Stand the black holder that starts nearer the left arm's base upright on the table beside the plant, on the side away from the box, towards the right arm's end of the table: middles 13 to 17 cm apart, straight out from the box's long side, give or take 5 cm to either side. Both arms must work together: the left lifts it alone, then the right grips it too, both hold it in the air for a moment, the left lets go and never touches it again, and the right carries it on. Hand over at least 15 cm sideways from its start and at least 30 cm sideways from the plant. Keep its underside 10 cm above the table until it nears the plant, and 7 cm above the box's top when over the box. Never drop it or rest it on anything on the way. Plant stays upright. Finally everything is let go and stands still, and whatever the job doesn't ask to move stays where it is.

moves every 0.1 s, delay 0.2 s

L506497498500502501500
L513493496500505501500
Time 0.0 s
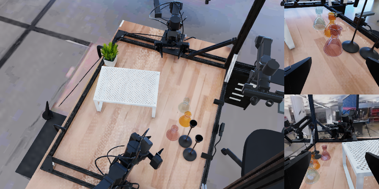C559 R541745456485498401401508515080 L523772350569541560568493427080

L530486492501510502500
L542481487501513503500
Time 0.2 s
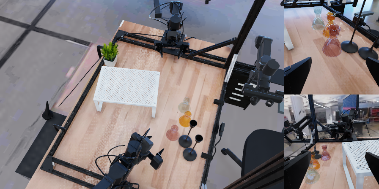C559 R541745456484498401402508515080 L525771350570541558566494425080

L550481482502515503500
L550484480502515503500
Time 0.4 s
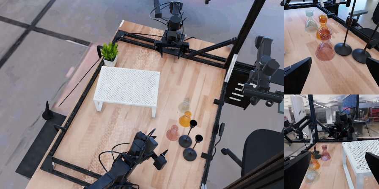C559 R541745456484498401402508515080 L534767347575542551558496419080

L542489480502512502500
L533492482501509502500
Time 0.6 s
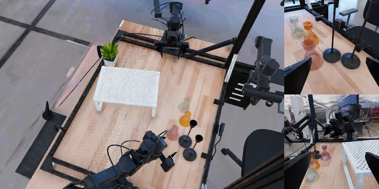C559 R541745456484498401402508515080 L544764343579544544549498413080

L521497488501505501500
L514498492501504501500
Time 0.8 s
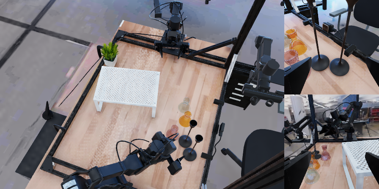C559 R541745456484498401402508515080 L550762339581544539543500410080

L506500497
L502500499
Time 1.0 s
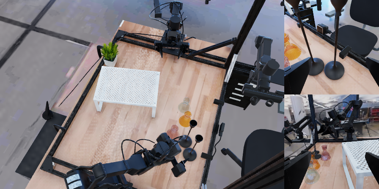C559 R541745456484498401402508515080 L554762338582544537541501409080

hold
hold
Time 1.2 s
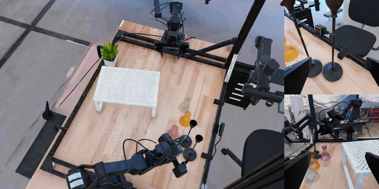C559 R541745456484498401402508515080 L554762337582544536540501408080

hold
L504503502500500500465
L508505505499500500465
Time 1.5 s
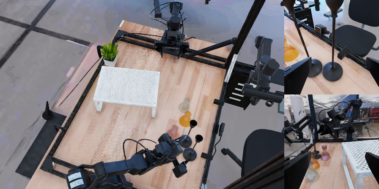C559 R541745456484498401402508515080 L554762337582544536540501408080

L516513510499499500476
L524516515500499499494
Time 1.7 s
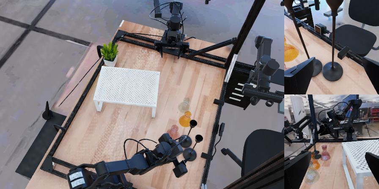C559 R541745456484498401402508515080 L556764339581545536541500409048

L524517515
L522514514
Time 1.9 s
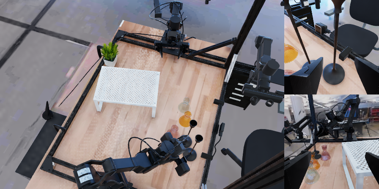C559 R541745456484498401402508515080 L560767341582545537541500409045

L514511509499500500484
L509507505500501500484
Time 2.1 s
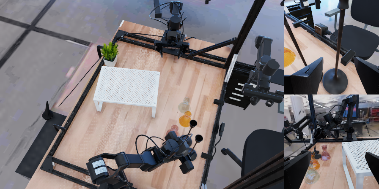C559 R541745456484498401402508515080 L564770344582544537541500409045

L505504502500500500460
L502501501500500500469
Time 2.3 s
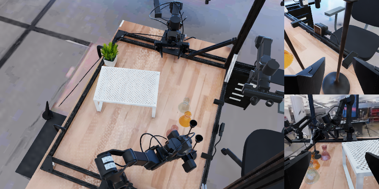C559 R541745456484498401402508515080 L566771345582544537541500409024

L500500500500500500482
L500500500500500500495
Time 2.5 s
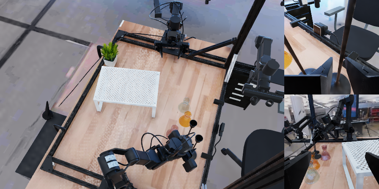C559 R541745456484498401402508515080 L567771345582544536541500409004

L500500500500500500495
L500501500500500501495
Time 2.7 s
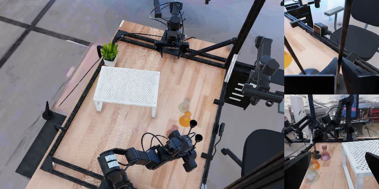C559 R541745456484498401402508515080 L567771345582544537541500409005

hold
hold
hold
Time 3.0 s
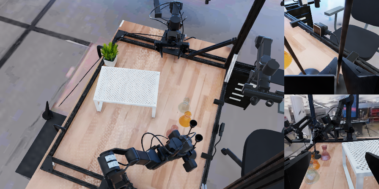C559 R541745456484498401402508515080 L567771345582545537541500409005

hold
hold
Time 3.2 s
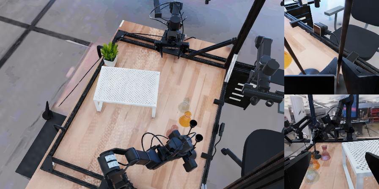C559 R541745456484499401402508515080 L567771345582545536541500409005

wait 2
R500498500 L500492500
R500496500 L500484499
R498491501501501500500 L500464498
R498489501502501500500 L499448496500501499495
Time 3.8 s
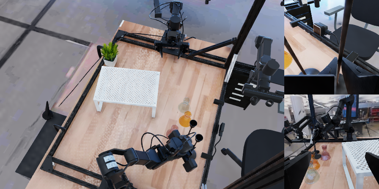C559 R541744456484499401402508516080 L567769345581545536541500409005

R497485501503501500500 L499436494500502499495
R496482502504502500500 L498432493500502500495
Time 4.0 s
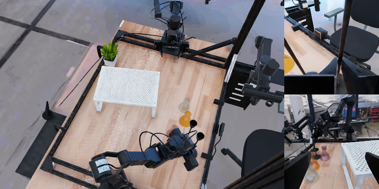C559 R541742456484500401402508516080 L567759344582545536540500408005

R495476502505502500500 L496429491
R495473501505502500500 L493430492500502500495
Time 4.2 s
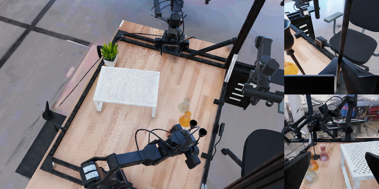C559 R540739457482502402402507518080 L566746343582545535539500408005

R493470500505503500500 L485435496500500500495
R494470499506502500500 L477439499500498499495
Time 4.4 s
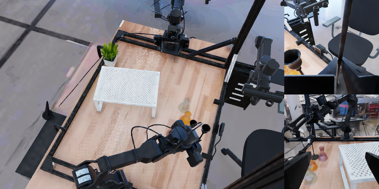C559 R539734457481506402402507520080 L565732341583545534538500407005

R493469498506503500500 L471457504500495499495
R493470497506503500500 L467472508500493499495
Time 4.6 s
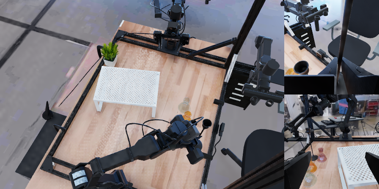C559 R537727457479510403403506522080 L561720341582545535539500408005

R492469496506503500500 L466487514500490500495
R490469496507503500500 L466492518500488500495
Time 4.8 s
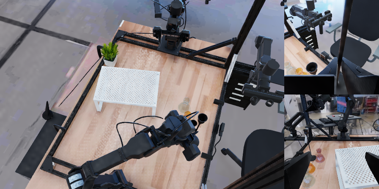C559 R536721456477514404403505524080 L554714343581545539543500410005

R491470495507502499500 L464495536500482500495
R491470494506503499500 L462496551500477500495
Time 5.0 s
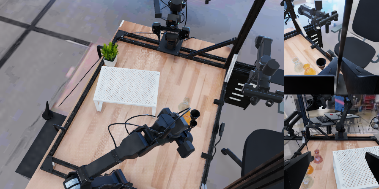C559 R534714455475520405404503527080 L546712348576545547553500415005

R490472493507503499500 L467497562500476500495
R489471492507503500500 L473498565500477500495
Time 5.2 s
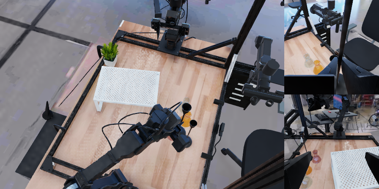C559 R533709454474524406404503528080 L540711356569545556563500422005

R489473492507503499500 L479499567500480500495
R489476491507502499500 L482500568500482499495
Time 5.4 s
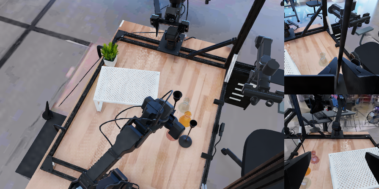C559 R530704453471528408405502530080 L534711369559545567575500433005

R489479491506502499500 L483499569500484499495
R490482491506502499500 L485500569500486500495
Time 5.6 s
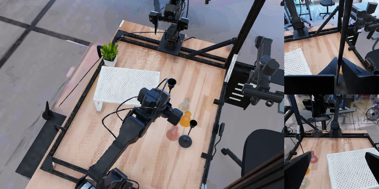C559 R528699451470533411405501532080 L531711383550545574583500444005

R491485492505502499500 L485500569500488500495
R491485494504502499500 L485500568501489500495
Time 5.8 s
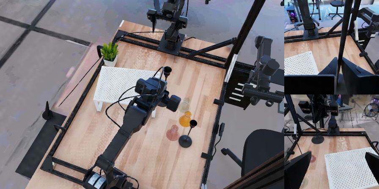C559 R526696448470538413406501533080 L527712397542546578588500452005

R492490494504502499500 L486500565500490500495
R494492495503501500500 L487500562500491500495
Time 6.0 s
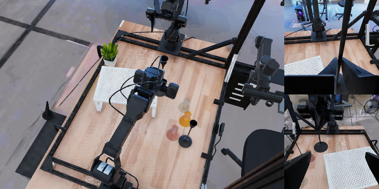C559 R524693447469541414406500534080 L524712411536546581591500459005

R495494496 L489499551500493499495
R496495497502501500500 L490499541501495499495
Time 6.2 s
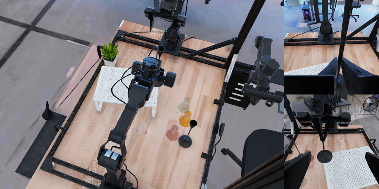C559 R523692446468543416406500535080 L522713423531546583594500465005

R497496498 L494500527500497500495
R498498498 L497499517
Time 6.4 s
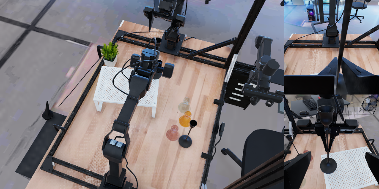C559 R522691445468544416407499536080 L520713432528546585595500469005

L499499508
L500500503
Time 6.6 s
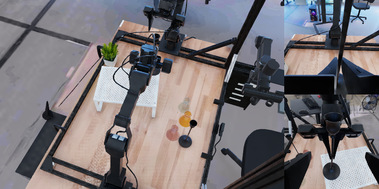C559 R521690445467545417407499536080 L519713435527546585595500470005

hold
hold
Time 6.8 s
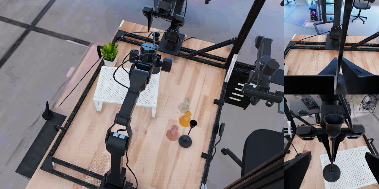C559 R521691445467545417407499536080 L519713436526546585595500470005

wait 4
R500503496500500499465
R499506493500500500465
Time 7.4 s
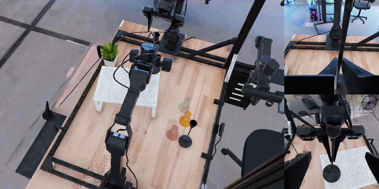C559 R521690445467545417407499536080 L519713436527546585595500470005

R497512485500500500476
R495516478500500500494
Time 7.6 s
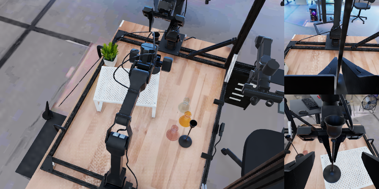C559 R521691443468545417407499536051 L519713436526546585595500470005

R495517477
R496515480
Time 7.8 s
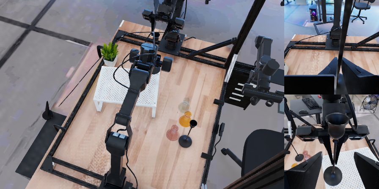C559 R520695439468545417407499536046 L519713436526546585595500470005

R497510487500500500484
R498506492500500500484
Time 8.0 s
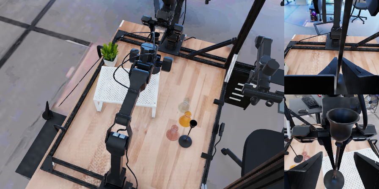C559 R520698435468545417407499536046 L519713436526546585595500470005

R499502497500500500460
R500501499500500500468
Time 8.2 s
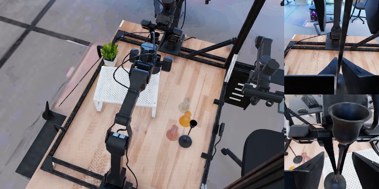C559 R519699433468545417407499536032 L519713436526546585595500470005

R500501500500500500481
R501500500500500500495
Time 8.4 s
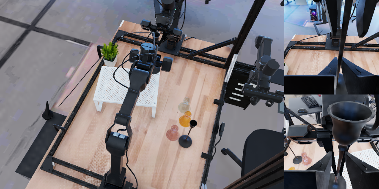C559 R519699433467545417407499536005 L519713436527546585595500470005

R501501500501500500495
R500500500500500500495
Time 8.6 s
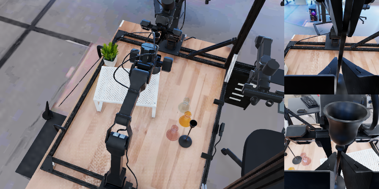C559 R519699433467545417407499536005 L519713436527546585595500470005

hold
R500502500
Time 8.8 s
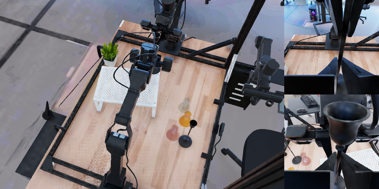C559 R519699433467545417407499536005 L519713436527546585595500470005

hold
hold
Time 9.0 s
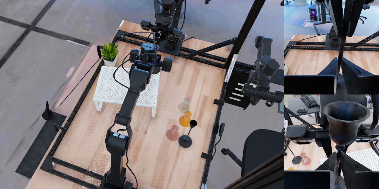C559 R519699433467545417407499536005 L519713436527546585595500470005

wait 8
L500500500500499500520
L499500500500499500520
L500500500500500500516
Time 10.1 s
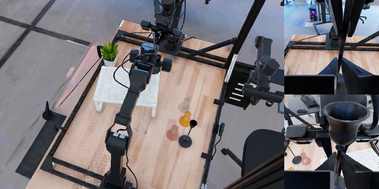C559 R519700433467545417407499536005 L519713436527546585595500470008

hold
hold
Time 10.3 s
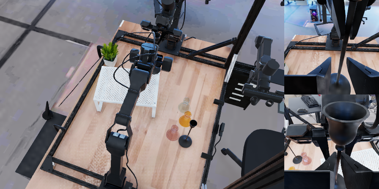C559 R519700433468545417407499536005 L519713436526545585596500471023

hold
hold
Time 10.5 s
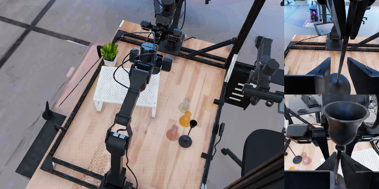C559 R519700433468545417407499536005 L519713436526546585596500470023

R496500507500502500495 L497500492500500500540
R492500514500504500495 L496500484500500500540
R482500531500510500495 L489501468500500500540
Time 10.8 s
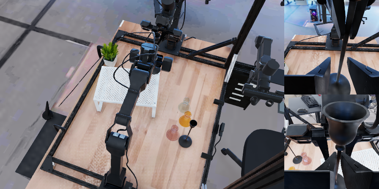C559 R518700433467545417407499536005 L519713435526546585596500470035

R475499544500514500495 L486501455500500500524
R469499555500518500495 L486502455500500500512
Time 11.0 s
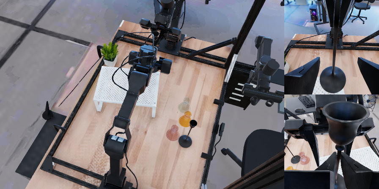C559 R515700438463545419409499541005 L517713430526546585596500470067

R466499559500521500495 L488499461
R466500561500524500495 L492501474
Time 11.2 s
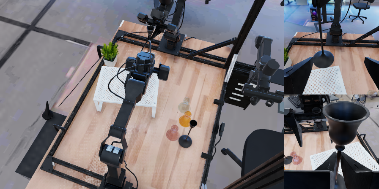C559 R509699449453546425415499553005 L514713420526545585596500470078

R466500561500525499495 L495501483
R466502562500526499495 L497501493
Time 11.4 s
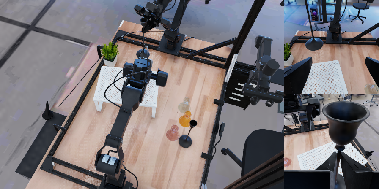C559 R502699461441545433425499566005 L512712414527545585595500470078

R466502562500527500495 L498501498
R467505561500527500495
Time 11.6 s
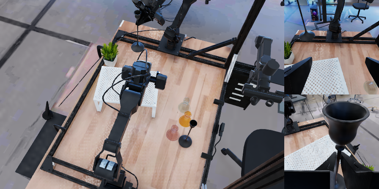C559 R494700474430546445438500579005 L512712412527545585595500470078

R467510560501527499495
R468518559500526499495
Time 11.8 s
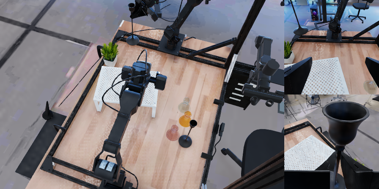C559 R487700487421546460454499589005 L512712412526545585596500470078

R469524557500524500495
R471536551500521500495
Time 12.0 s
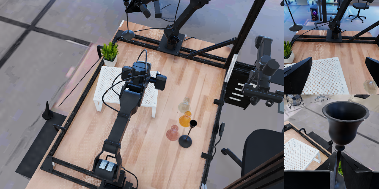C559 R481704499415547475472499596005 L512712412526545585596500470078

R475543546500518500495
R480553538500514499495
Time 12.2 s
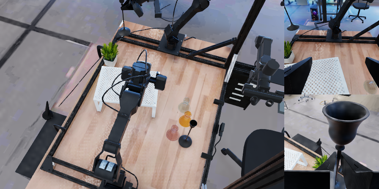C559 R475710510412547489487499599005 L512712412526545585596500470078

R484557531500511500495
R489560520500507500495
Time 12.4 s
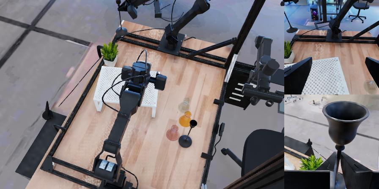C559 R471721518412547499498499600005 L511712412526545585596500470078

R493558514500505500495
R497549507
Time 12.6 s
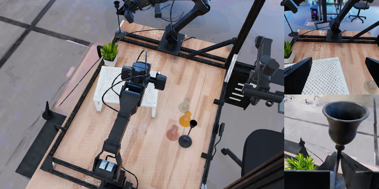C559 R468733523412548503504499600005 L511712412526545585596500470078

R499540504
R499525501
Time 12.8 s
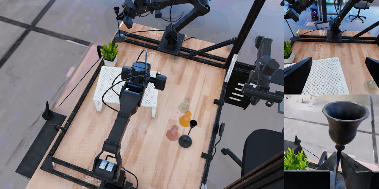C559 R468744524412548505506499600005 L511712412526545585596500470078

R499517500
R499506500
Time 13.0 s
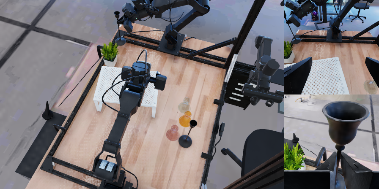C559 R468750524412548505505500600005 L511712412526545585596500470078

R500503500
hold
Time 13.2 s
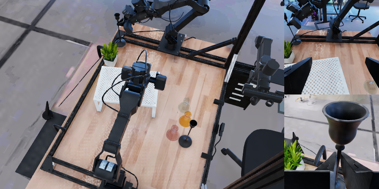C559 R468751524412548505505500600005 L511712412526545585596500470078

hold
hold
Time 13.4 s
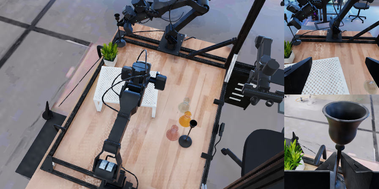C559 R468751524412548505505500600005 L511712412526545585596500470078

R502501501
R502503501
R503503502
R503503502
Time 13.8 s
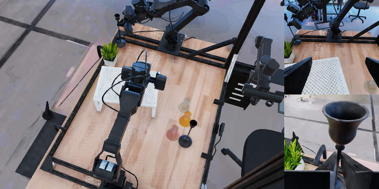C559 R468752525412548505505500600005 L511712412526545585596500470078

R502504502
R500505501
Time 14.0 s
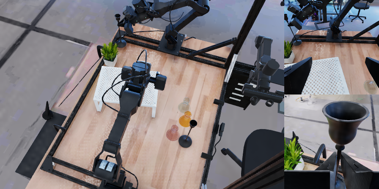C559 R469753525412548505505500600005 L511712412526545585596500470078

R500505500
R500504500
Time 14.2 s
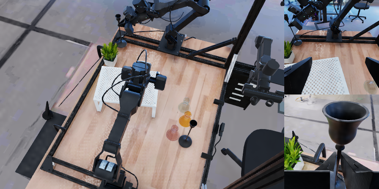C559 R469753525412548505505500600005 L511712412526545585596500470078

R500505500
R500505500
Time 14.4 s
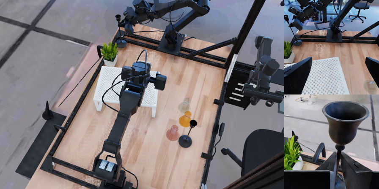C559 R469754525412548505505500600005 L511712412526545585596500470078

R500505501
R500505500
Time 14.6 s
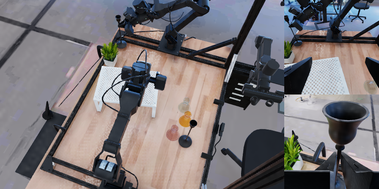C559 R469755525412548505505500600005 L511712412526545585596500470078

R500505500
R500504500
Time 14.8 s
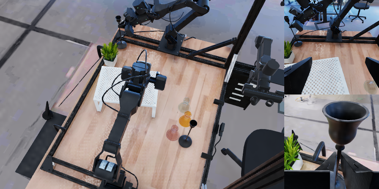C559 R469756525412548505505500600005 L511712412526545585596500470078

R500505500
R500504500
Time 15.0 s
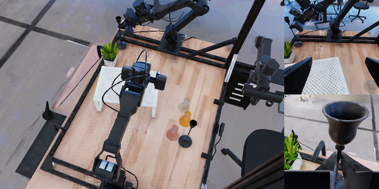C559 R469757525412548505505500600005 L511712412526545585596500470078

R500505500
R500507500
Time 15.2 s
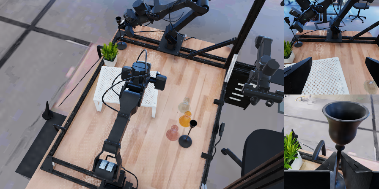C559 R469757525412547505505500600005 L511712412526545585596500470078

R500507500
R501508500
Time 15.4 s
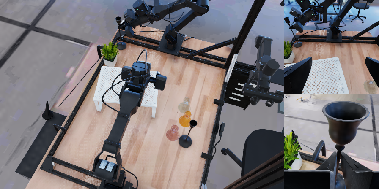C559 R469757525411546505505500600005 L511712412526545585596500470078

R500500500500500500495
R500500500
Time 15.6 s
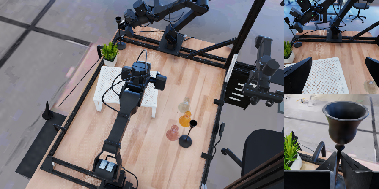C559 R469757525411545505505500600005 L511712412526545585596500470078

R501502500
R501503500
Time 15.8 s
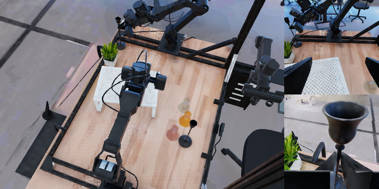C559 R469757525411545505505500600005 L511712412526545585596500470078

R500502500
R501503500500500498495
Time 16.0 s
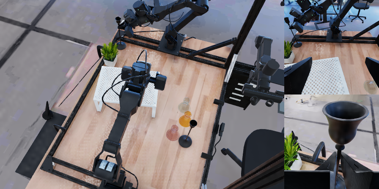C559 R469757525411545505505500600005 L511712412526545585596500470078

R502505498500501497495
R502506498
R500500500500500500495
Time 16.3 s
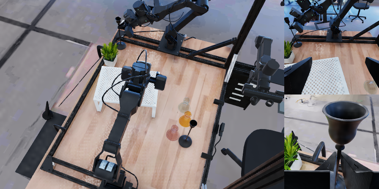C559 R469757525411546505505499600005 L511712412526545585596500470078

hold
R501502499
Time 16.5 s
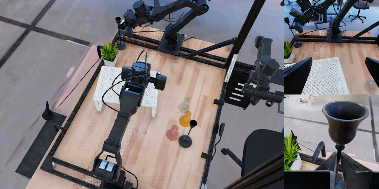C559 R469758525411546505506499600005 L511712412526545585596500470078

hold
hold
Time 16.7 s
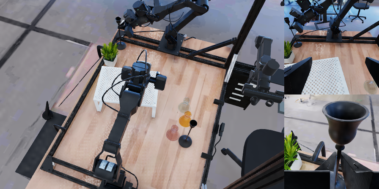C559 R469758525411546505506499600005 L511712412526545585596500470078

R500502500
hold
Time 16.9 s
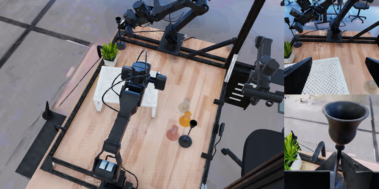C559 R469758525411546506506499600005 L511712412526545585596500470078

R501503498
R502504498500500498495
R502506497
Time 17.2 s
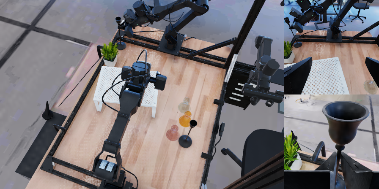C559 R469757525411546506506499600005 L511712412526545585596500470078

R500500500500500500495
R500500500
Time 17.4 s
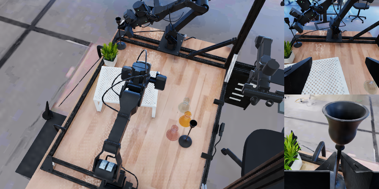C559 R469757524411546506506499600005 L511712412526545585596500470078

R501502500
R501501500
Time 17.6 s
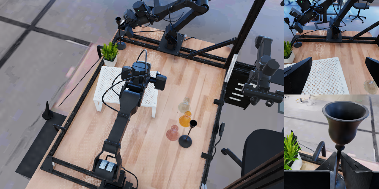C559 R469757525411546506506499600005 L511712412526545585596500470078

hold
hold
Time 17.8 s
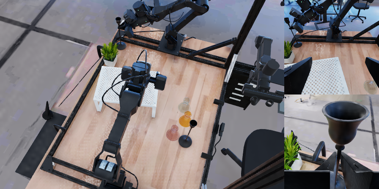C559 R469757524411546506506499600005 L511712412526545585596500470078

hold
hold
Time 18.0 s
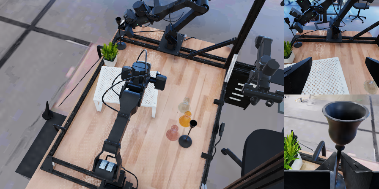C559 R469757524412546506506499600005 L511712412526545585596500470078

R500501501500500499523
R500500501500500500523
R500501500500500500518
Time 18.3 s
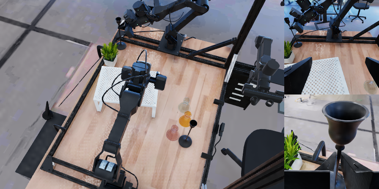C559 R469758524412547505506499600009 L511712412526545585596500470078

hold
hold
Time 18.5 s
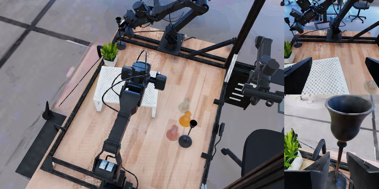C559 R469758524412548505505499600026 L511712412526545585596500470078

hold
hold
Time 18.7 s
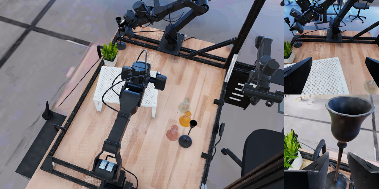C559 R469758524412547505505499600026 L511712412526545585596500470078

R506496499500500500540
R512494499500500500540
R524488499500500500540
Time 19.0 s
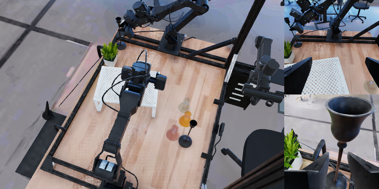C559 R471757524412547505505499600048 L511712412526545585596500470078

R535484498500500500522
R535483497500500500510
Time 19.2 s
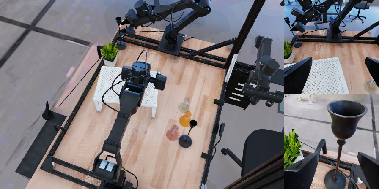C559 R474755524412547505505499600069 L511712412526545585596500470078

R530484498
R520489499
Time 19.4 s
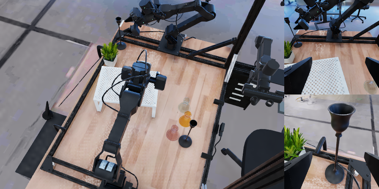C559 R481752524412547505505499600078 L511712412526545585596500470078

R513492499
R506497499
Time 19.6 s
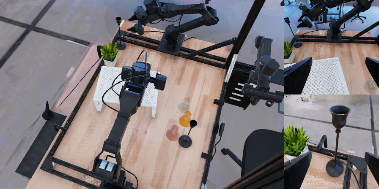C559 R486750523412547505506499600079 L511712412526545585596500470078

R502497500
hold
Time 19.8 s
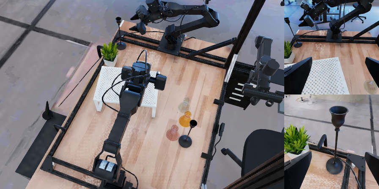C559 R487749523412547505505499600079 L511712412526545585596500470078

hold
hold
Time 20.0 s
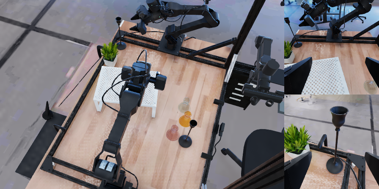C559 R487749523412547506506499600079 L511712412526545585596500470078

hold
hold
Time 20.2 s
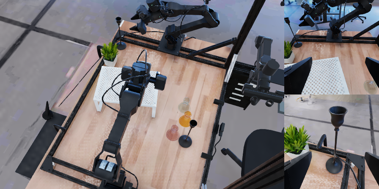C559 R487749523412547505506499600079 L511712412526545585596500470078

hold
hold
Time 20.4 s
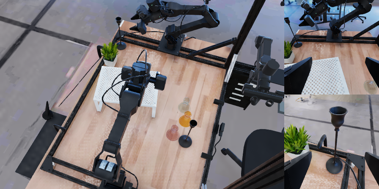C559 R487749523412547505506499600079 L511712412526545585596500470078

hold
hold
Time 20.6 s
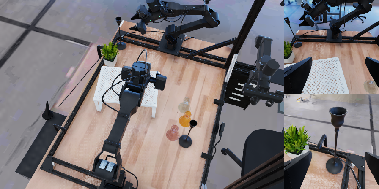C559 R487749523412547505506499600079 L511712412526545585596500470078

hold
hold
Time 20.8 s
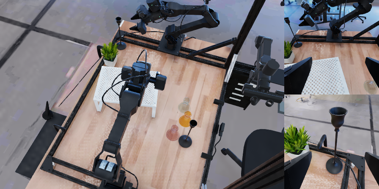C559 R487749523412547505506499600079 L511712412526545585596500470078

hold
hold
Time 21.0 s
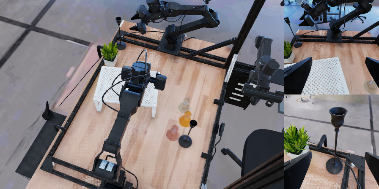C559 R487749523412547505506499600079 L511712412526545585596500470078

hold
hold
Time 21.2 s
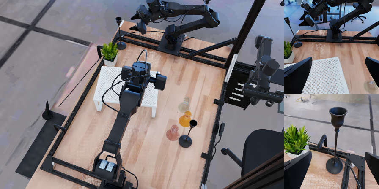C559 R487749523412547505506499600079 L511712412526545585596500470078

done
